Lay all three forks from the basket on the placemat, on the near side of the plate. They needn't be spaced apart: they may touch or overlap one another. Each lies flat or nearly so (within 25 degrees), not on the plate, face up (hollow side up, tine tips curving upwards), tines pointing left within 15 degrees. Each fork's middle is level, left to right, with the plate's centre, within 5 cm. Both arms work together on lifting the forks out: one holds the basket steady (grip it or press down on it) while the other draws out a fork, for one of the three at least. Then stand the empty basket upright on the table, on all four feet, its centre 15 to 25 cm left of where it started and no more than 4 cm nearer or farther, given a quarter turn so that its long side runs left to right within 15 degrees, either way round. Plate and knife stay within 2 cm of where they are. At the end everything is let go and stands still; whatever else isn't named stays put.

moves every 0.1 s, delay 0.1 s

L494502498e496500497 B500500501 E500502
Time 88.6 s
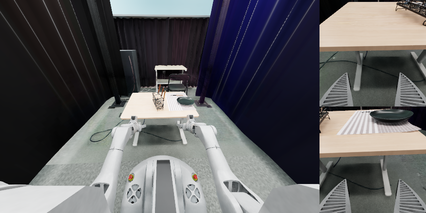C533 R556656415497564576600503501119e548599268 L448658414500565576600499501119e434599267 E500533

L479505491501500498500e485500488
L459505481502500495500e471499474
L440499472503501495500e458495463
L430485467505503496500e448487455
L430465465508507497500e442477449
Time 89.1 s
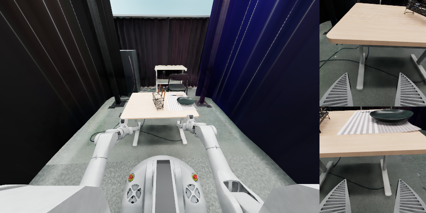C533 R556656415497564577600503501119e548599268 L425655405506561579600491499119e419595254 E500533

L441443464510511499500e439466448
L461423465511516502500e440455451
L489410466511521503500e445446458
L518406466511525504500e451441467
L543412465509528504500e459440477
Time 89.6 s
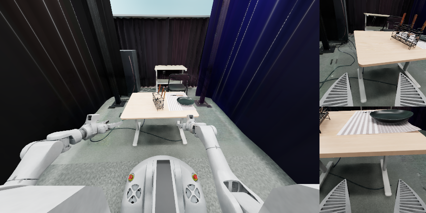C533 R556656415497564577600503501119e548599268 L411612389532542585594493468119e392575233 E500533

L559425463506528504500e467444487
L563441464504526503500e476451494
L555461468502521502500e483463499
L535479479501513501500e491477500
L516494490500506501500e496491501
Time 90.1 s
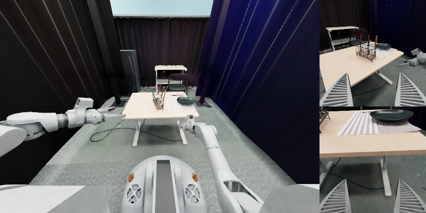C533 R556656415497564577600503501119e548599268 L434585374560537571576499436119e380555228 E500533

L505499497
L502499499
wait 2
R498496502501499499500e501500500
R491482508505498496500e505502497
R480463514510496493500e510503493
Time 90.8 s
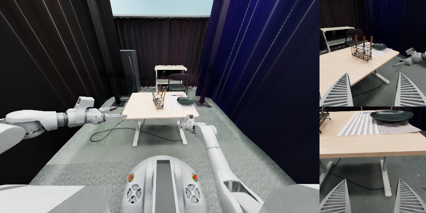C533 R555654415497563577600502502119e549599267 L437584372562538569574500433119e379553228 E500533

R467447515514493492500e515505489
R452437509517491491500e520505486
R437434496518490492500e525505482
R424439479517488495500e529504479
R417448461515487499500e532503477
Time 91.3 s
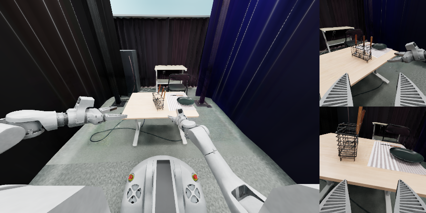C533 R529626417491541591598486516119e558601260 L437584372562538569574500433119e379552228 E500533

R416460443512487502500e535501476
R422473428508488505500e536498475
R434486420504489507500e536496476
R449496418499491507500e534493478
R464503423496493507500e531492481
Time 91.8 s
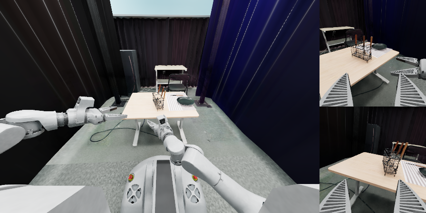C533 R487610383469526591593489535119e574600248 L437584372562538569574500433119e379552228 E500533

R475505434495494506500e526492484
R486506451494496505500e520493489
R494505471496498503500e512495494
R499502489e505498498
R500501497
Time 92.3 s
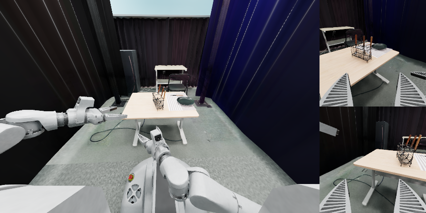C533 R477612357459529587590500543119e584597241 L437584372562538569574500433119e379552229 E500533

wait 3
B505498500
B510497499
B514496499
B518494498
B520493498
B520492498
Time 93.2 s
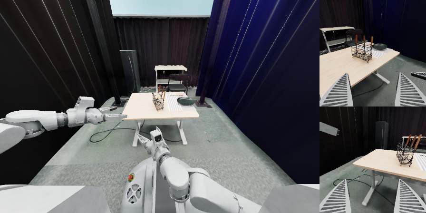C533 R478616353457529586589500545119e589601239 L438587367561538570576500435119e384556222 E500533

B521492499
B521492498
B521492498
B521492498
B521491498
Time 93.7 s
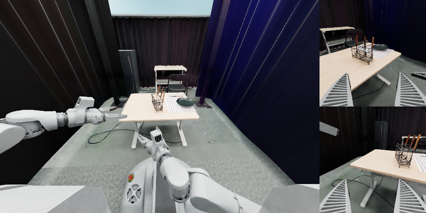C533 R481616351459529586590500543119e589601236 L441588367562538569574500433119e384557223 E500533

B520491498
B520491498
B520492498
B521492498
B521492498
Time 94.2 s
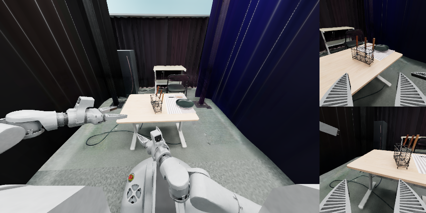C533 R477613356459529586590500543119e586598240 L438584371562538569575500433119e381553227 E500533

B521492498
B521491498
B521491497
B521491497
B520492498
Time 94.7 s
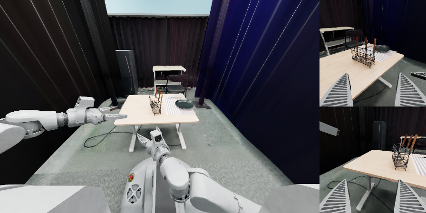C533 R481614355460529587591500542119e589598239 L442585370562538568574500433119e383554227 E500533

B520492498
B520492498
B520492498
B521492498
B521492498
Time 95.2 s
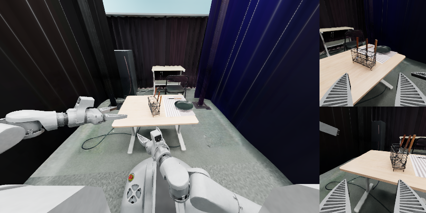C534 R479615352458529586590500544119e588600238 L439586367561538570575500434119e383555222 E500533

B521492498
B521491498
B521491498
B521491497
B521492497
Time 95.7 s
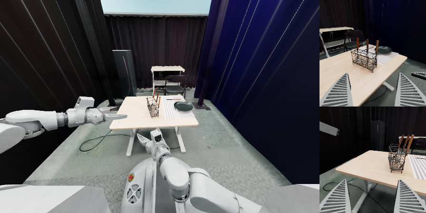C534 R480619350458529586590500544119e589603236 L440590365561538569575500434119e384559221 E500533

B521492498
B521492498
B520492498
B520492498
B520492498
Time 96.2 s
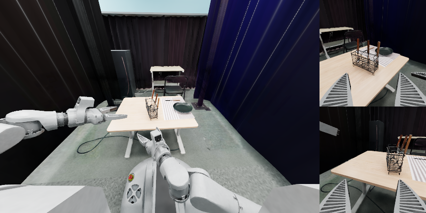C534 R479617351458529586590500544119e588602236 L440588366562538569575500434119e383557222 E500533

B521492498
B521492498
B521491498
B521491498
B521491497
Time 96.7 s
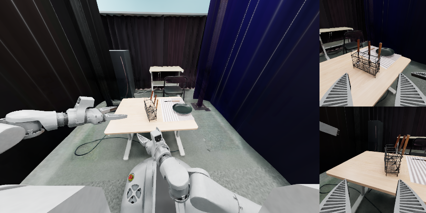C534 R479615350460529587591500542119e587599234 L440586366563538568574500432119e381555223 E500533

B521492497
B521492498
B521492498
B520492498
B520492498
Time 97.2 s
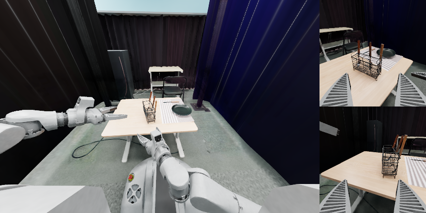C534 R480617351459529586590500543119e589602236 L440588366562538569575500433119e383557222 E500533

B520492498
B521492498
B521491498
B521491498
B521491498
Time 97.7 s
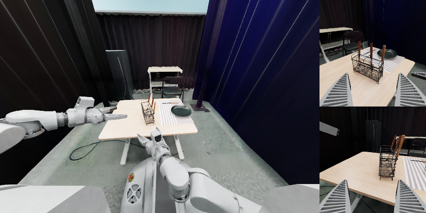C533 R478614352458529586590500544119e588599238 L439585367561538569575500434119e382554223 E500533

B521492498
B521492497
B521492497
B521492498
B521492498
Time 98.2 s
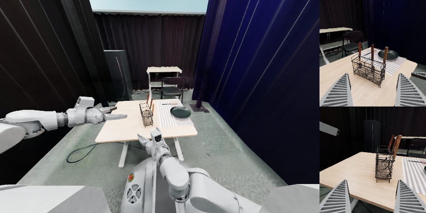C533 R480616351459529586590500543119e588601236 L440587366562538569574500433119e382556223 E500533

B520492498
B520492498
B520491498
B521491498
B521491498
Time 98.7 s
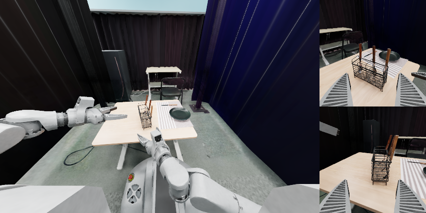C534 R479614354459529586590500543119e587599238 L439586369562538569574500433119e381555225 E500533

B521492498
B521492498
B521492497
B521492497
B521492498
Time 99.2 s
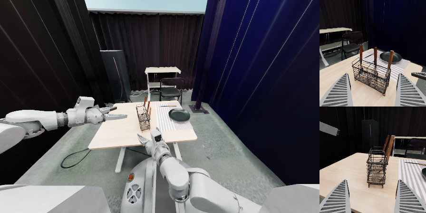C534 R477618348459529586590500543119e585603232 L437589363562538569574500433119e380558219 E500533

B521492498
B516493498
B511495499
B507496499
hold
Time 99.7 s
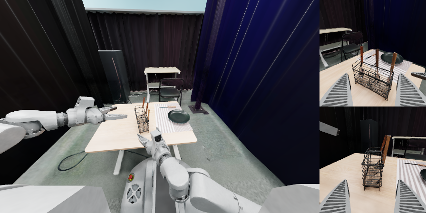C534 R479615353459529586590500543119e587599238 L439586368562538569574500433119e382555224 E500533

hold
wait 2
R495504509 L515501503504504495486
R489509519501500501500 L530502506508508491486
R491506515 L517497507507505494495
R492504516502500501500e486504501 L516495508507505494487
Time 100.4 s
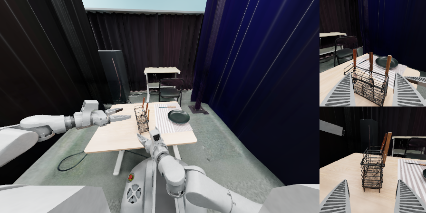C533 R477616355457529586590501544119e587599239 L447586366568529567571498429104e385557224 E500533

R489507520e482505503 L528499507509508492487
R493506515 L516496507507505494494
R493503517502501500500 L516494509508505494486
R491504524503502501500 L529498508509509491486
R493503517 L517495508507505494494
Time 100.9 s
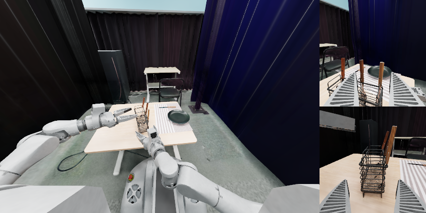C533 R473619363458527587590501544119e580601241 L460587368579513560561499420079e388565231 E500533

R493502514501502500500 L512493510507504495487
R492503516501503500500 L520498506507506494487
R493502517502503500500 L518496508507505494494
R496500511 L509495507505502496500
R498500510501502500500e486501499 L507497506504502497486
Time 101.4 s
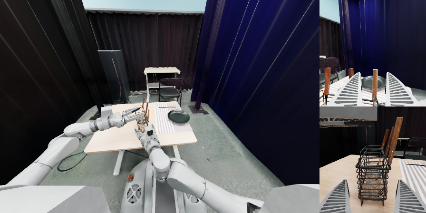C533 R469622370461525589592501540119e572602245 L470586371585498552553502415062e393574242 E500533

R498500510501503499500e484501498 L511500503504503497486
R497503508 L509499504504503497494
R498503507500502499500 L507498504503502497500
R499501508 L506498504502501498500e501500511
R500500507 L506499502502501498500e499497510
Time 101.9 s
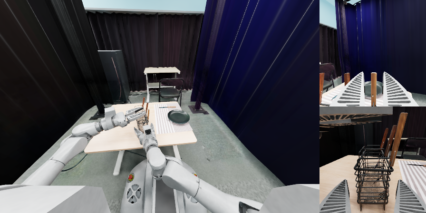C533 R468623373464525590593501537119e567603245 L474586371587492548548504413047e396578247 E500533

R500500506501501500500 L502498504502501498500
R500499506e490500497 L502498504
R500499507501502500500e489500497 L503497503502501498500
R499502504 L504498502502502498500
R500501503500501499467 L502498502
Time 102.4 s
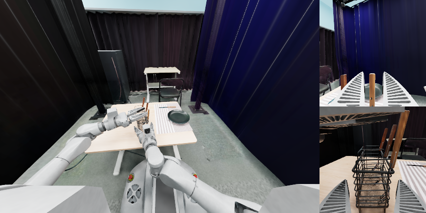C533 R467623375465525590593501536119e564603245 L477586372588489545546505411047e396578251 E500533

R501499502500500499467 L500498502
R501500502501500499487
R501500502501500499489 Le497497501
R501500502500500499489 Le497497501
R500500501500500500489 L498499502
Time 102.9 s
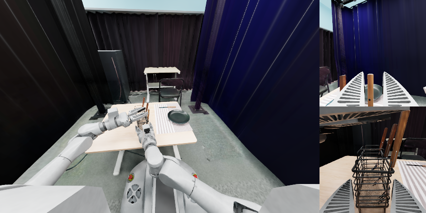C533 R467623375466525591594501535098e563603245 L477586372589488544545505411047e396578252 E500533

L499499502
hold
hold
hold
hold
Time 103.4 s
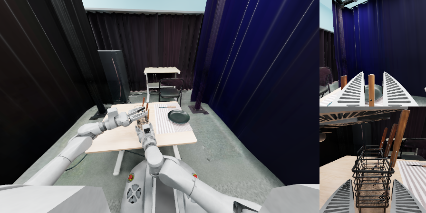C533 R467623375466525591594501535098e563603245 L477586372589488545546505411047e397578253 E500533

L505513505
L510526510
L512523510
L512513509
L508506504500500500460e501499506
L503502500500500501460e497497502
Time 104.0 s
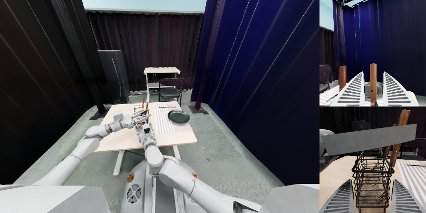C533 R467623376466525591594501535098e563603245 L482594376588487545546505411037e401581258 E500533

L499500500500500501473
L500500500500500500485
L501502499500500500485
L501502499500500500485
L492493503
L484485507
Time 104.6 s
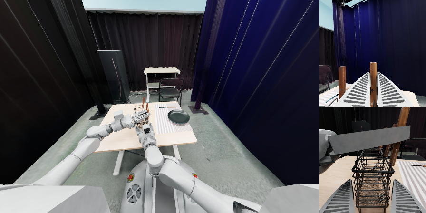C533 R467623376466525591594501535098e563603245 L481594377588487546546505412015e399580258 E500533

L484467504500502501490
L488454499500503503490
L495450496500503503490e475469497
L500453496499503503490e478469499
L503454497499503504490
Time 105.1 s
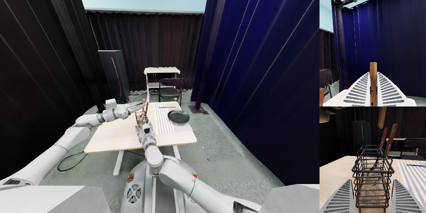C533 R467623376466525591594501535098e563603245 L475572378590490543543506410015e391570258 E500533

L506451499499503503490
L505470499
L502490500
L501498500
L501498500
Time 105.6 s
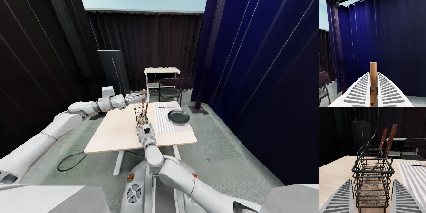C533 R467623376466525591594501535098e563603245 L476560377591493541541506409015e387562259 E500533

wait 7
L514503505498500503490
L528506509497500507490
L533506510497500509490
L520502506498500506490
L520502506498499506490
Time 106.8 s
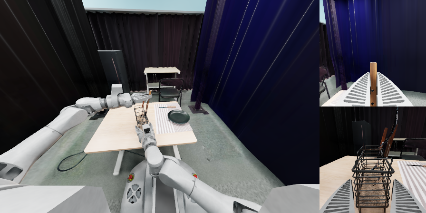C533 R467623376466525591594501535098e563603245 L487562380591502541541505409015e387560263 E500533

L528507510497499507490
L533507510497500508490
L520501508498500505490
L520499508498499505490
L528505510497499507490
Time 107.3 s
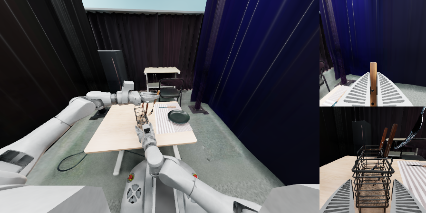C533 R467623376466525591594501535098e563603245 L499565384590514541541503409015e388558271 E500533

L534504511497500509490
L520498509499500505490
L520496509499499505490
L528505511497499507490
L534502511497500508490
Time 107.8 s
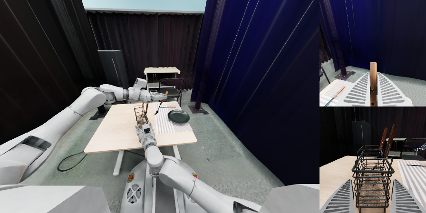C533 R467623376466525591594501535098e563603245 L513569388587527540542501409015e393556282 E500533

L520497510499499505490
L519497511499499505490
L527505512497499507490
L533502514497499507490
L520497510499499504490
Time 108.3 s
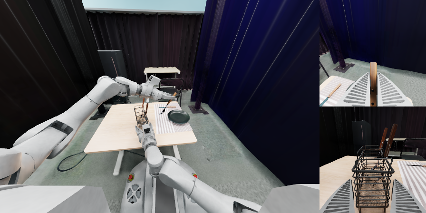C533 R467623376466525591594501535098e563603245 L527572392583540539542501409015e402554297 E500533

L520501509499500505490
L526511510497500509490
L528507510498500509490
L526509508499501510490
L525518506499502511490
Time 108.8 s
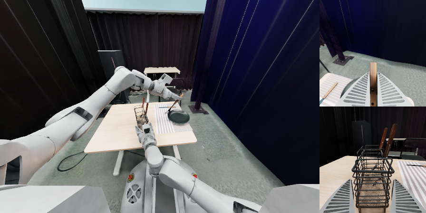C533 R467623376466525591594501535098e563603245 L540577395577553536541502409015e414548310 E500533

L519513505500501509490
L514516501500502509490
L513527499501504512490
L511524499501504511490
L510522499501504511490
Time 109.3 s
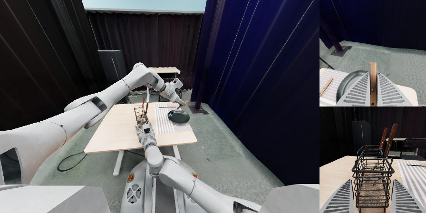C533 R467623376466525591594501535098e563603245 L548590395567567532536509407015e427539319 E500533

L509528497501504512490
L509525497502504511490
L510526497502504511490e526480508
L510529496501504512490e532478508
L511521499502504511490
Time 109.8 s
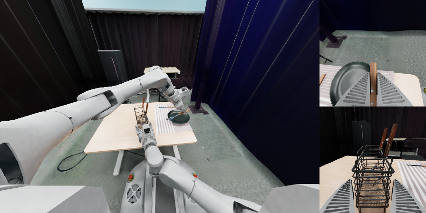C533 R467623376466525591594501535098e563603245 L552606392553580528526516405015e440532323 E500533

L512523498502505511490
L513527497502505511490
L512524497501504510490
L512525496501504509490
L511529497502505510490
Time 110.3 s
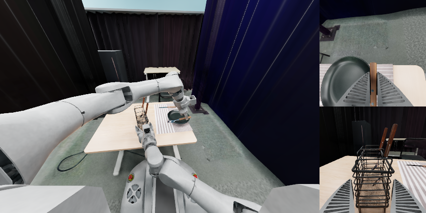C533 R467623376466525591594501535098e563603245 L556621390538589526515522404015e458526324 E500533

L510523496501504507490
L510521497501503505490
L506528498501502506490
L506527497500502503490
L505522497
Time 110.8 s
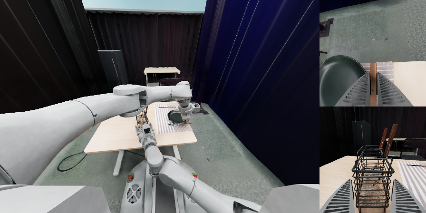C533 R467623376466525591594501535098e563603245 L559635389528593526508525403015e473526321 E500533

L501514499500500500514
L500506500500500500508
L500502501500500500506
hold
hold
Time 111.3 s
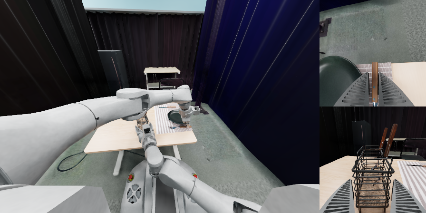C533 R467623376466525591594501535098e563603245 L559639388528593525507524403022e474529320 E500533

hold
L494480494
L488459488
L488470495
L493490502
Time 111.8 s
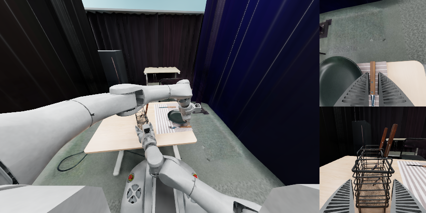C533 R467623376466525591594501535098e563603245 L558630385528593525507524403022e469526322 E500533

L498499501
hold
hold
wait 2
L484483504501500494504
L468467507502500487500
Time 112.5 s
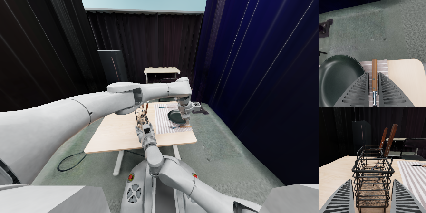C533 R467623376466525591594501535098e563603245 L556625385532591526507525403023e459525322 E500533

L454465512502499485508
L452467510501499485506
L455465510502499484508
L456466509502499484506
L456467508501499485509
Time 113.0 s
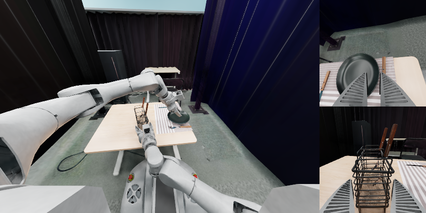C533 R467623376466525591594501535098e563603245 L538606390554579530514526405032e424528319 E500533

L456467508501499485507
L457467508502499484508
L457470506501499484506
L460479505500498485507
L464486505500497486505
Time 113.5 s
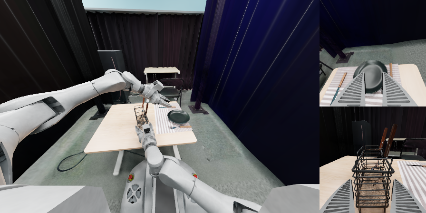C533 R467623376466525591594501535098e563603245 L516585394575557534524524406045e398531301 E500533

L473495503499497490500
L471500503498496489500
L466499503498495485500
L475505502499497491500e490514482
L475511501498496491500e493516483
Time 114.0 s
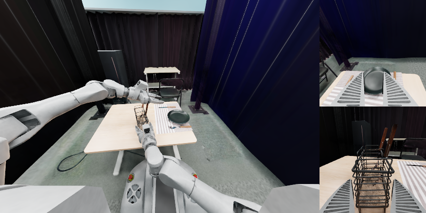C533 R467623375466525591594501535098e563603245 L503580396583541538534517408046e390534290 E500533

L470513500497494485500
L476514500497495490500
L475514502497495491500
L469508504497494485500
L477511501498496490500
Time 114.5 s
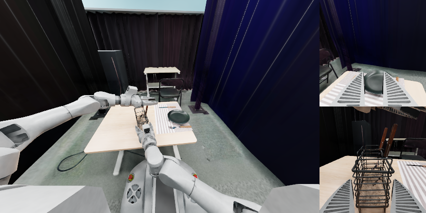C533 R467623376466525591594501535098e563603245 L491583397586524544544506411046e387540282 E500533

L480511500498496492500
L478505501498495489500
L476510501498495490500e501517490
L486508499499498494500e501514494
L491510497498498495500
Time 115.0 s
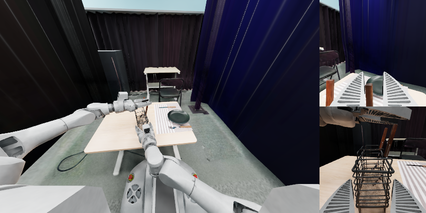C533 R467623375466525591594501535098e563603245 L480586398586510551551495414046e387546278 E500533

L489505500499498494500
L488505501499498495500
L490504500499498496500
L492503499500499496500
L493504499500499497500
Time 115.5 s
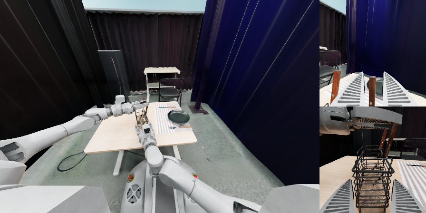C533 R467623375466525591594501535098e563603245 L476587398584504553554489416046e387549277 E500533

L494503500499499497500
L495502500499499497500
L495502500500499497500
L495502500
L497502500
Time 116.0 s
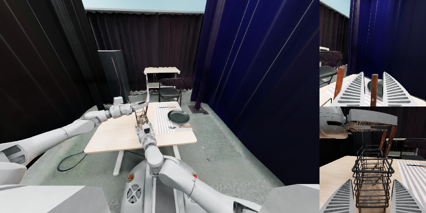C533 R467623375466525591594501535098e563603245 L473588398584501555554486417046e388551277 E500533

hold
hold
hold
hold
hold
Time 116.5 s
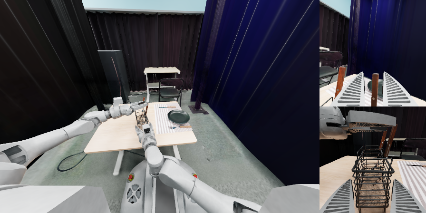C533 R467623375466525591594501535098e563603245 L473588398584500555554486417046e388552277 E500533

hold
L504511498501500503500
L508523497502500506500
L510523498501500506500
L509515501501500504500
L507508501501500502460
L503502502501500501460
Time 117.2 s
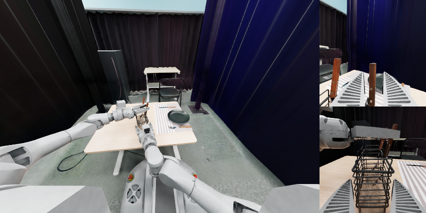C533 R467623375466525591594501535098e563603245 L476596397584505555555491417037e389554277 E500533

L500501502500500501473
L500501501500500501485
L500501500500500501485
L500501500500500501485
L499493494
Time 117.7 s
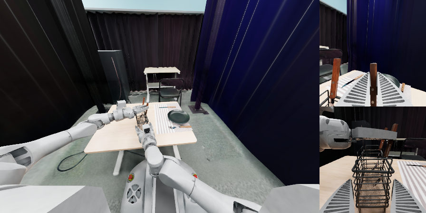C533 R467623375466525591594501535098e563603245 L476596398583505555555492417015e389553277 E500533

L498484487
L496469488500503501490
L497459491499506502490
L499449495500507502490
L502448496500507502490e494481497
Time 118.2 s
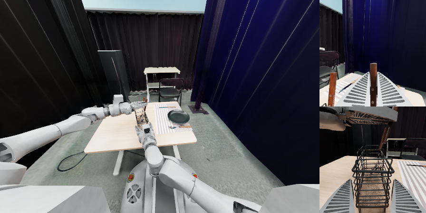C533 R467623376466525591594501535098e563603245 L476580393587507549550493413015e385544274 E500533

L505448497500507502490e497486499
L509455495499507502490
L506471498500504501490
L502486500
L501497499
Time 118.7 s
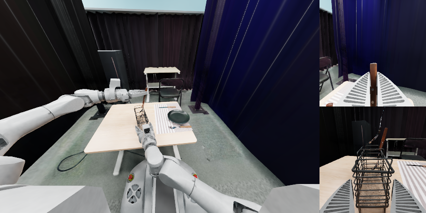C533 R467623376466525591594501535098e563603245 L477562393590510542543494410015e383538274 E500533

L501498498
L501498498
L501498499
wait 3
L515503501498500503490
L530507502497500506490
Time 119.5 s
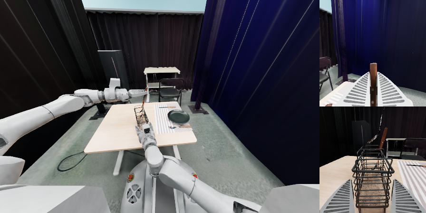C533 R467623376466525591594501535098e563603245 L480562392590511542543493410015e383537275 E500533

L536508503497500508490
L524504502498500506490
L524503502498500506490
L530508504497500507490e508508515
L536507504497500508490e511510519
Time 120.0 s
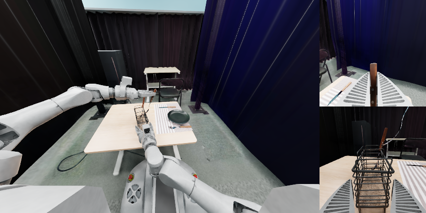C533 R467623376466525591594501535098e563603245 L493565393588523541543493410015e385537279 E500533

L525505503498500505490
L525503502498500505490
L530507505497499507490
L536506504498500508490
L524502503499500505490
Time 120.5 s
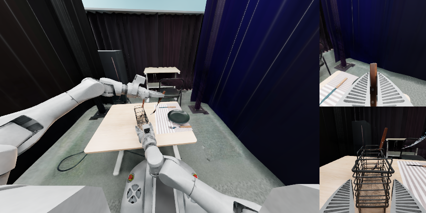C533 R467623376466525591594501535098e563603245 L508570395585535539545491411015e390540289 E500533

L524501503499500505490
L530506505497500507490
L536505505497500508490
L523500506499499505490
L523502505499500505490
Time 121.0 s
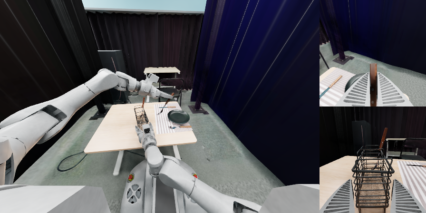C533 R467623376466525591594501535098e563603245 L523573395581546537545492411015e400539301 E500533

L528508506497500507490
L535506505497500508490e536495529
L522501505500499505490e523497518
L521508502500501506490
L524517501499501510490
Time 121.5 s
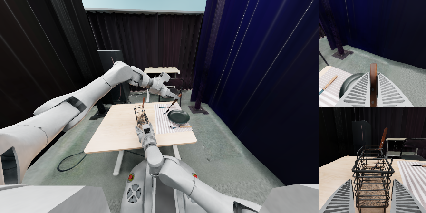C533 R467623376466525591594501535098e563603245 L536576396576556534545493411015e412537312 E500533

L525513503499501509490
L522517500501503510490
L518524498502504512490
L516520497501503510490
L512521497502504510490
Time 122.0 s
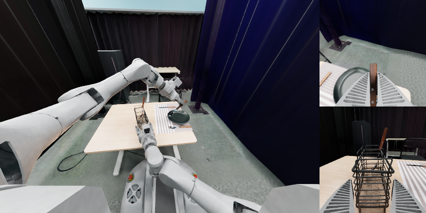C533 R467623376466525591594501535098e563603245 L547588394566569530542499409015e426531320 E500533

L509529495503505512490e524480508
L509527495503505512490e524480507
L510521499504505511490
L511526496504506512490
L511526495504505511490
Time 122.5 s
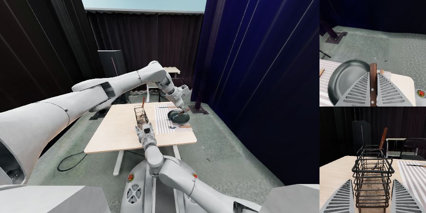C533 R467623376466525591594501535098e563603245 L551604390552581526532510406015e439524324 E500533

L511526495503505511490
L509530494503506512490
L510526495503505511490
L511526496503505510490e537492496
L511530495503505510490e539495494
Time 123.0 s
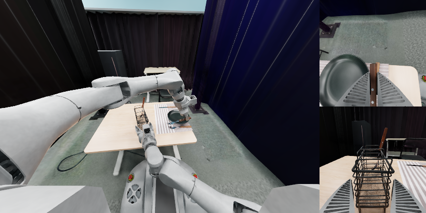C533 R467623376466525591594501535098e563603245 L555622385535590525518520404015e458521324 E500533

L511521497503504506490
L509522498503504505490
L506530499502503506490
L506529497501502504490
L504523499
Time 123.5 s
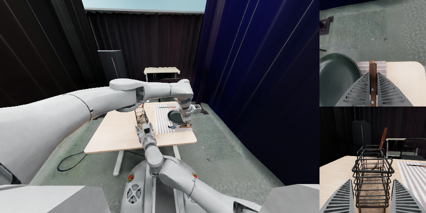C533 R467623376466525591594501535098e563603245 L558634384527593526511524404015e471522321 E500533

L501513501500500500514
L500505503501500500508
L500501503501500500506
L500501502
L500501503
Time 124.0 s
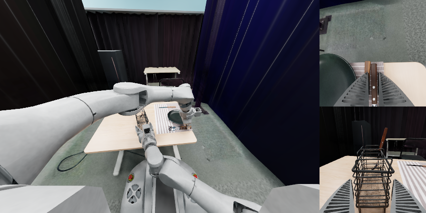C533 R467623376466525591594501535098e563603245 L559639383527593526511524403022e473524321 E500533

L500501503
L493479497
L487458490
L488470494
L493491501
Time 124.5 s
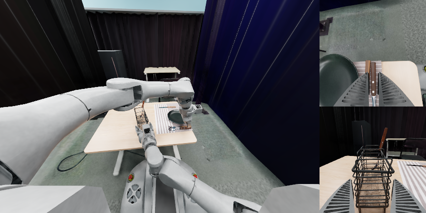C533 R467623376466525591594501535098e563603245 L557630381527593526510524404022e467521323 E500533

L498499500
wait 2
L484486507501500495500
L469472516503501489500
L458467523503500487507
L457468522503499487507
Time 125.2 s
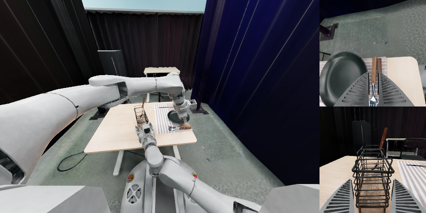C533 R467623376466525591594501535098e563603245 L547619385538588529512526404025e447519323 E500533

L459468521503500487509
L459469520502500487506
L458468522503500486507
L458468522504500486505
L458469521504500487507
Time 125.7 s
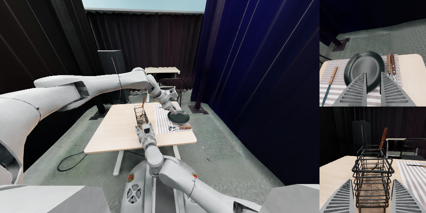C533 R467623376466525591594501535098e563603245 L528601395558574533518528406035e416519315 E500533

L459468520503500487506
L459469520503500487507
L457471522503499487505
L460480518502498488507e478514479
L464486515501498488505e482517482
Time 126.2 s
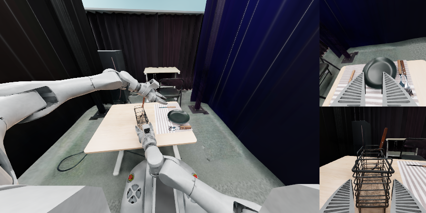C533 R467623376466525591594501535098e563603245 L511585404573558537524529407044e400520304 E500533

L472499508500499491500
L471500508500497490500
L468498509500496487500
L473502507499497491500
L472506506499497490500
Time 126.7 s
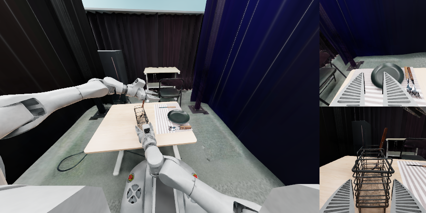C533 R467623376466525591594501535098e563603245 L495582410581541542534524409046e394528297 E500533

L469504508499495486500
L472508506499496490500
L473509505499496490500
L468506507499495486500
L474509504498496490500
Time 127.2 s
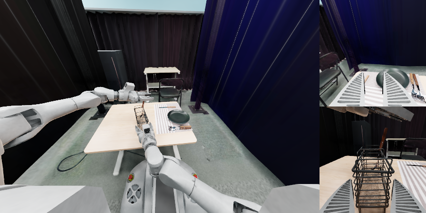C533 R467623375466525591594501535098e563603245 L482582413585525547544516412046e392534294 E500533

L476509504499496490500
L475504506500496488500e506524499
L475509505499497490500e507524500
L488513500498499494500
L490509501498498495500
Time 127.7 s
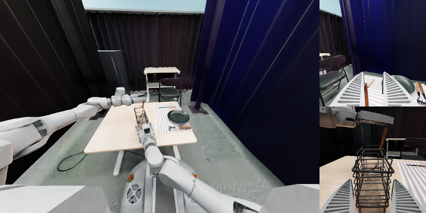C533 R467623375466525591594501535098e563603245 L470583416585510552552506415046e394543294 E500533

L488502502499498494500
L488504502500498495500
L490504502500499496500
L492503501500499496500
L494501501500499497500
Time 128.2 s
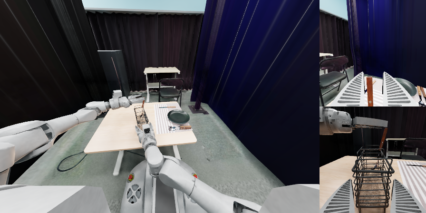C533 R467623375466525591594501535098e563603245 L464585417583503555555501416046e397547295 E500533

L495502500500499498500
L495502501500499498500
L495502500500500497500
L495501500500500497500
L497502501
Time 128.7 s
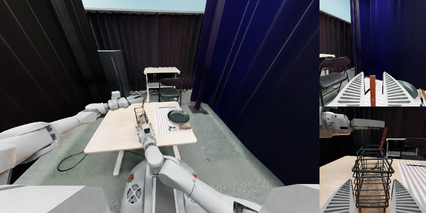C533 R467623375466525591594501535098e563603245 L461585418583500556556499417046e398549296 E500533

hold
hold
hold
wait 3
L505513502499499500500
L511526505498499501500
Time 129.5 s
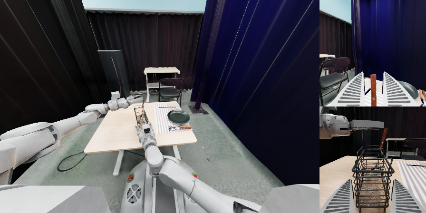C533 R467623375466525591594501535098e563603245 L461586418583499556556498417046e400550297 E500533

L514527506
L514519507
L509509504499501501460
L505502501500501501460
L502501500500500501473
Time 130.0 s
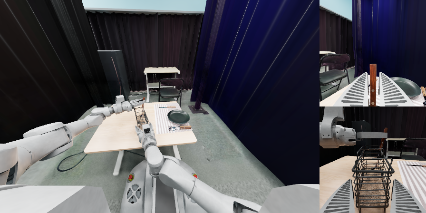C533 R467623375466525591594501535098e563603245 L465595421582500557557496418015e406554301 E500533

L501502500500500501486
L501502499500501501486
L501503499500501501486
L500493493
L498484486
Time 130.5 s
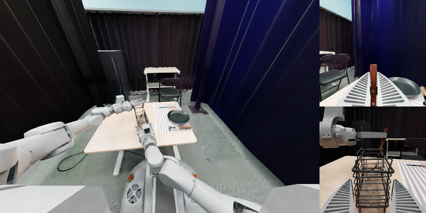C533 R467623376466525591594501535098e563603245 L466594420582500557557497418015e404552300 E500533

L495470488499500502490
L495458494
L497450498500500502490
L499448500500500502490
L501446502500500502490
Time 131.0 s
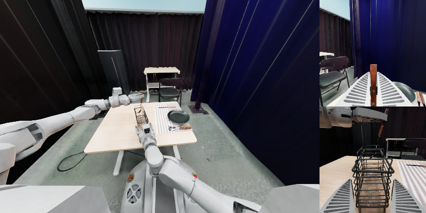C533 R467623376466525591594501535098e563603245 L466577416583504556556498417015e392543291 E500533

L502446502500501502490e489481489
L501466502e495492494
L502498498
L502505498
hold
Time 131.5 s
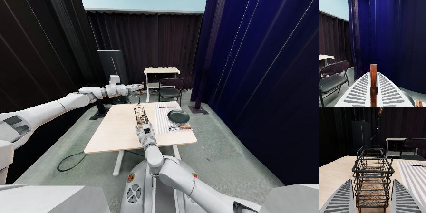C533 R467623376466525591594501535098e563603245 L466560417583506556556499417015e388535287 E500533

hold
L515504496498500502490
L529507492496500505490
L534507490496501506490
L521502494498501504490
L522501495498500504490
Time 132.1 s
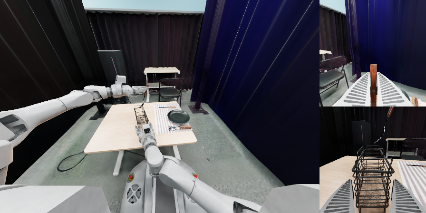C533 R467623376466525591594501535098e563603245 L477563414583513555555498417015e387534286 E500533

L529504494497500505490
L535504491496501506490
L523501494498500504490
L524500494498501504490e502504503
L529504493497500505490e505505507
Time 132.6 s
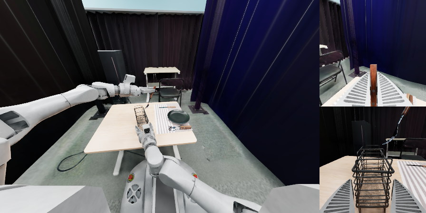C533 R467623376466525591594501535098e563603245 L490565411581524554555499417015e388532287 E500533

L537510489495501506490
L525505493497501504490
L525498495498501503490
L531502493497500505490
L538502490496501505490
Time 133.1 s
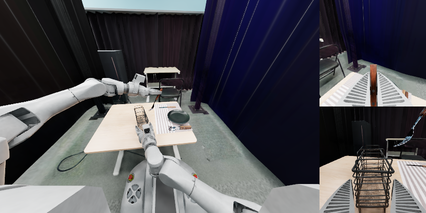C533 R467623376466525591594501535098e563603245 L503570408579534552555499417015e390533291 E500533

L526499493498501503490
L526499493498501503490
L532502492496500504490
L538502489496501505490e520504523
L526499492498502503490e515505515
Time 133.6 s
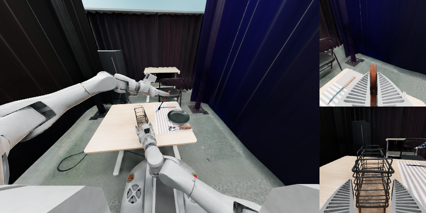C533 R467623376466525591594501535098e563603245 L518572404575543549556498417015e396533299 E500533

L527502492497502504490
L530505493497500506490
L537503490496501506490
L525501493498501503490
L522504494499502504490
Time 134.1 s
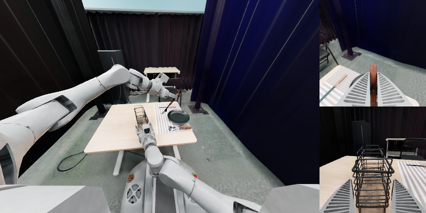C533 R467623376466525591594501535098e563603245 L532575400572553546554499416015e406533309 E500533

L526513491497503507490
L528512490498503507490
L525514489499504508490
L522522488499505510490
L518519492500504510490
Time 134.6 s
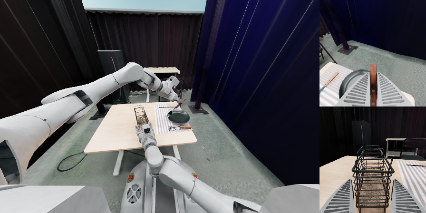C533 R467623376466525591594501535098e563603245 L543585395566564540549503413015e418530316 E500533

L515521491501505510490
L513526491502506511490
L512527490501507510490
L513526490501507510490
L512527491501506511490
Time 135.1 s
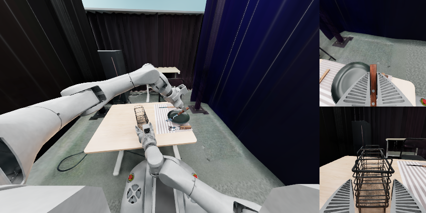C533 R467623376466525591594501535098e563603245 L550600389556575534539512409015e431526322 E500533

L513527490501506511490
L513526490501507511490e533485505
L513527489501507511490e535484504
L514523493502506509490
L514524493502506508490
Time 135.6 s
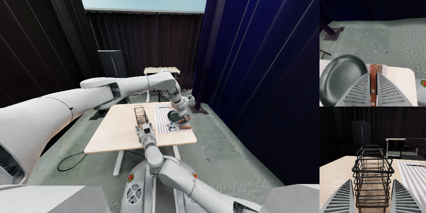C533 R467623376466525591594501535098e563603245 L554617383543586529525519405015e447522325 E500533

L513528492502506508490
L512523493501505507490
L511523494501504506490
L509527496501504505490
L507526496500502503490
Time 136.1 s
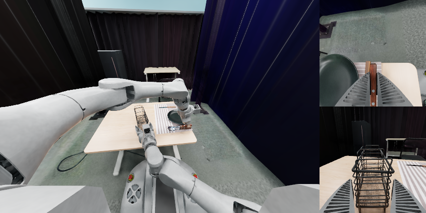C533 R467623376466525591594501535098e563603245 L558632380533590527513524404015e461522324 E500533

L505521498
L503511499500500499514
L502503500500500499508
L500501500500500500506
hold
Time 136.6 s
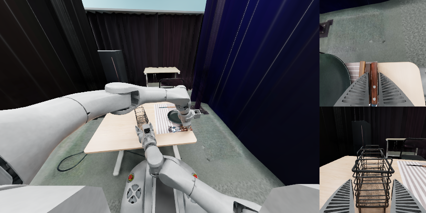C533 R467623376466525591594501535098e563603245 L559639379532591527512524404022e465525323 E500533

hold
hold
L494479495
L486459489
L487470494
L492491501
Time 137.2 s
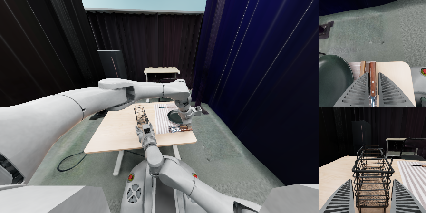C533 R467623376466525591594501535098e563603245 L557630376532591527511524404022e460522324 E500533

L498499500
hold
hold
L479487503498498500500
L459474507496497500500
L449468512496496501508
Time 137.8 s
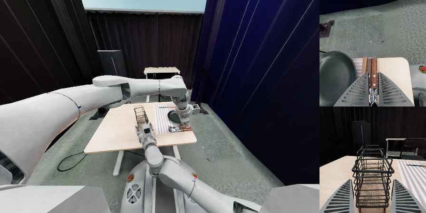C533 R467623376466525591594501535098e563603245 L551626376532591525512523403022e455518324 E500533

L449467513497495501508
L450467513496495500509
L449468512496496500505e468465491
L449467512497496501507e471464488
L452461515498496500505
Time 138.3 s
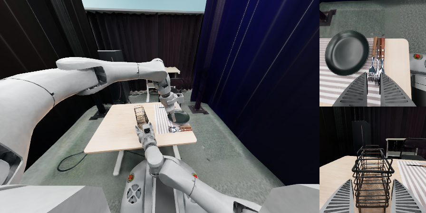C533 R467623376466525591594501535098e563603245 L523609381528594520520515403034e436504321 E500533

L459471512497496500507
L464478512498497500505
L467481511499497500500
L479487509
L479491507499498500500
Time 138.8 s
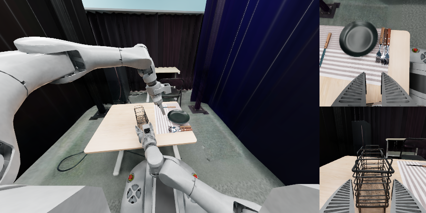C533 R467623376466525591594501535098e563603245 L505599385527595517525510404039e427494316 E500533

L471493506498498500500e490487491
L464490510499497500500e487486490
L481489507
L479495508499499500500
L469499507498498500500
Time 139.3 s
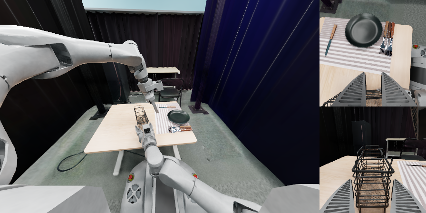C533 R467623376466525591594501535098e563603245 L493598386526596515528507404039e422491313 E500533

L464498509499497500500
L476498507
L476499507499498500500
L469501507498498500500
L466501508498498500500
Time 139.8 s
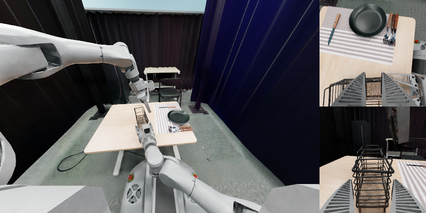C533 R467623376466525591594501535098e563603245 L479599388525596512531504405039e418490311 E500533

L476500506
L480499506499498500500
L480500505
L481500505e492505498
L485500504500499500500e493505498
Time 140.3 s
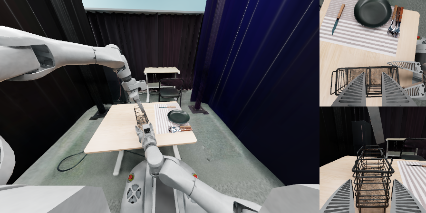C533 R467623376466525591594501535098e563603245 L466599391524596511533502406039e415491309 E500533

L488503501
L490502502499499500500
L491502502
L492502502
L493502501
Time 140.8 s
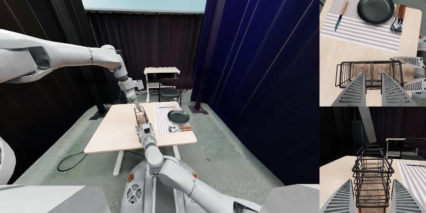C533 R467623376466525591594501535098e563603245 L462599391524596510535501406039e413492309 E500533

L493501501
L494501501499500500500
L494501501
L497501501
L498501501
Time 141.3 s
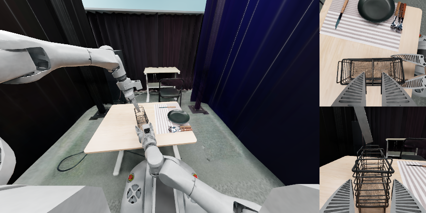C533 R467623376466525591594501535098e563603245 L459600391525596509535500406039e412492308 E500533

L498501501
hold
hold
hold
hold
hold
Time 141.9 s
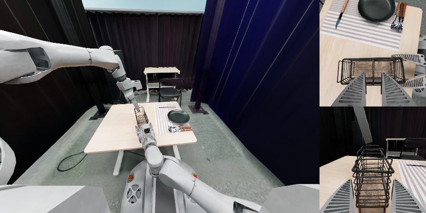C533 R467623376466525591594501535098e563603245 L459600391524597509535500406039e413493309 E500533

hold
R500500500500500500523 L502509500
R500500500500500500523 L504517500
R500500500500500500515 L506521501
L508521500
R505496486500495500500 L507519500
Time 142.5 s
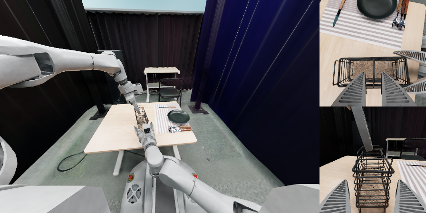C533 R467623376466525591594501535118e565603245 L459606392524597509535500406039e413495310 E500533

R509493472500489500500 L507517500
R510499477499491499500 L506511501
R508498479499493499500 L505508501
R504493477500492500500 L504507501
R504494478500492499500 L504507500
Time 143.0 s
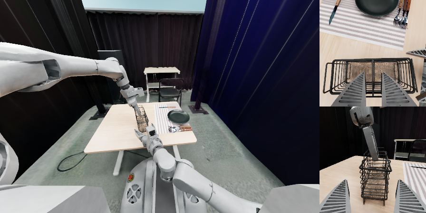C533 R470619365453524585588501548118e577601241 L461613392524597509535500406039e414499312 E500533

R504496482499493499500 L504505501
R503497485499495500500 L504504501
R503498488499496500500 L504503501
R501499493 L504501500500499500461
R501500497 L503499501500499500461
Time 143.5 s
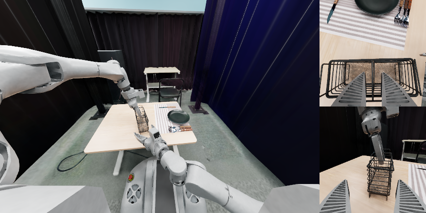C533 R471616358446524580583500556118e587599240 L462616392524597509535500406029e414500313 E500533

R500502499 L502499500500499500482
R500502499 L502499500
L502499500
L502499500
L501496500
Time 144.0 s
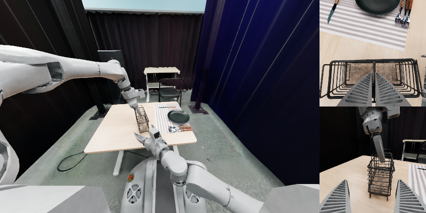C533 R471616357445525580583501556118e588599240 L462616392523597509536500407005e415500313 E500533

L500494500
L499492500
L498493499
L498494500
L498494500
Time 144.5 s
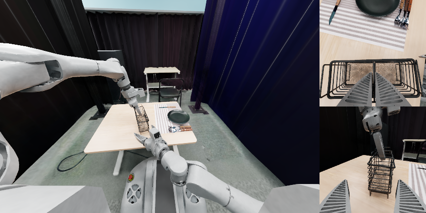C533 R471616357445525580583501557118e588599240 L462613392524597509536500407005e414499312 E500533

L497494500
L497496500
L498498500
hold
hold
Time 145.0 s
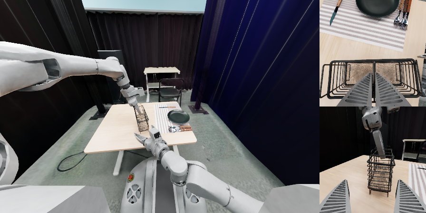C533 R471616357445525580582501557118e588599240 L462612392524597509536500407005e413498311 E500533

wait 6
L487498499500492500496
L475497498500484500496
L469496498500481499496
L469497498500481499496
L469498497500480500496
L469500495499480500496
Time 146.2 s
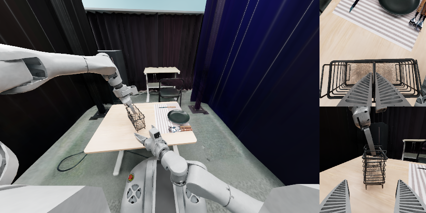C533 R471616357445525580582501557118e588599240 L449609392520597517560501420005e406498306 E500533

L468501494499480500496
L469501495499480500496
L471503494499481500496
L471505494499481500496
L472506494498480499496e493501494
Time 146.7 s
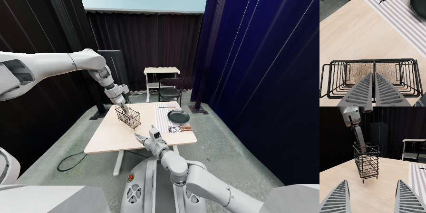C533 R471616357445525580582501557118e588599240 L434607391513596523584501446005e399501301 E500533

L473507495498480500496e496498495
L475497504502480500496
L477499503502480500496
L476503501500480500496
L477502501500480500496e497494495
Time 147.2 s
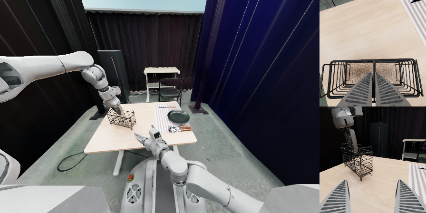C533 R471616357445525580582501557118e588599240 L422610388505597524598500478005e396502297 E500533

L480501503501482500496e497494494
L483496506503485500496
L489501503501488499496
L491504501500491499496
L494505502501495500496
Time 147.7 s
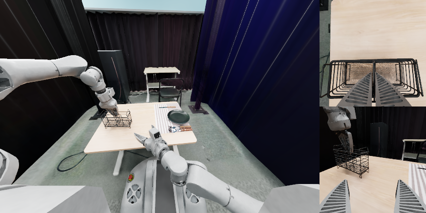C533 R471616357445525580582501557118e588599240 L413612388498597525600500506005e395502295 E500533

L497508501
L500507499500499500532e502497502
L500504500499499500532e503496502
L502494506501500499522
L501499501
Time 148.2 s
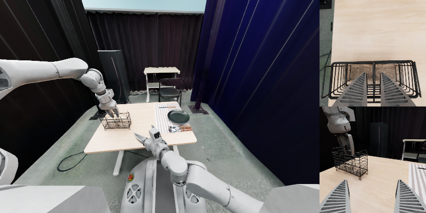C533 R471616357445525580582501557118e588599240 L412614389498597526600500508033e395501295 E500533

L499502498
L500502499
hold
L500482495502503500500
L501462490504506500500
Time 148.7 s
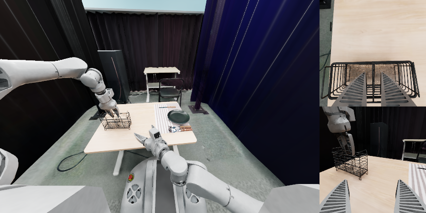C533 R471616357445525580582501557118e588599240 L413613388498597526600500507035e394501294 E500533

L500451490505508500500
L501451490506509500500
L500470494504505500500
L498489498
L499497500
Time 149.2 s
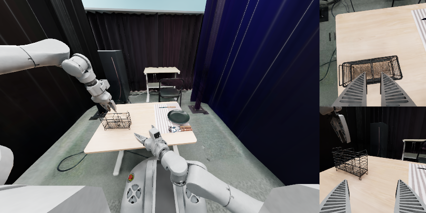C533 R471616357445525580582501557118e588599240 L413596384501595532600500496035e388497284 E500533

hold
hold
hold
hold
hold
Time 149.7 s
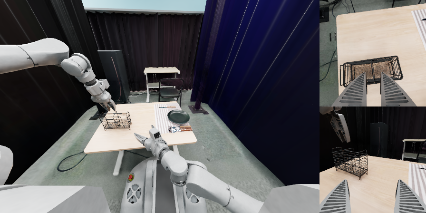C533 R471616357445525580582501557118e588599240 L413595384501595532600500496035e388497284 E500533

hold
hold
hold
hold
hold
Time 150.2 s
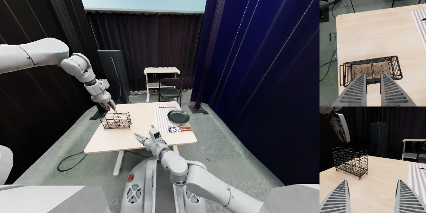C533 R471616357445525580582501557118e588599240 L413595384501595532600500496035e388497284 E500533

hold
hold
hold
hold
hold
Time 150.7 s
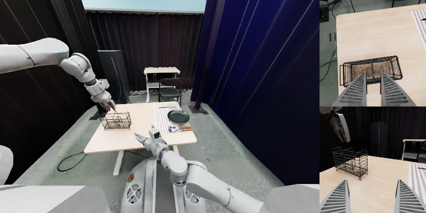C533 R471616357445525580582501557118e588599240 L413595384501595532600500496035e388497284 E500533

done
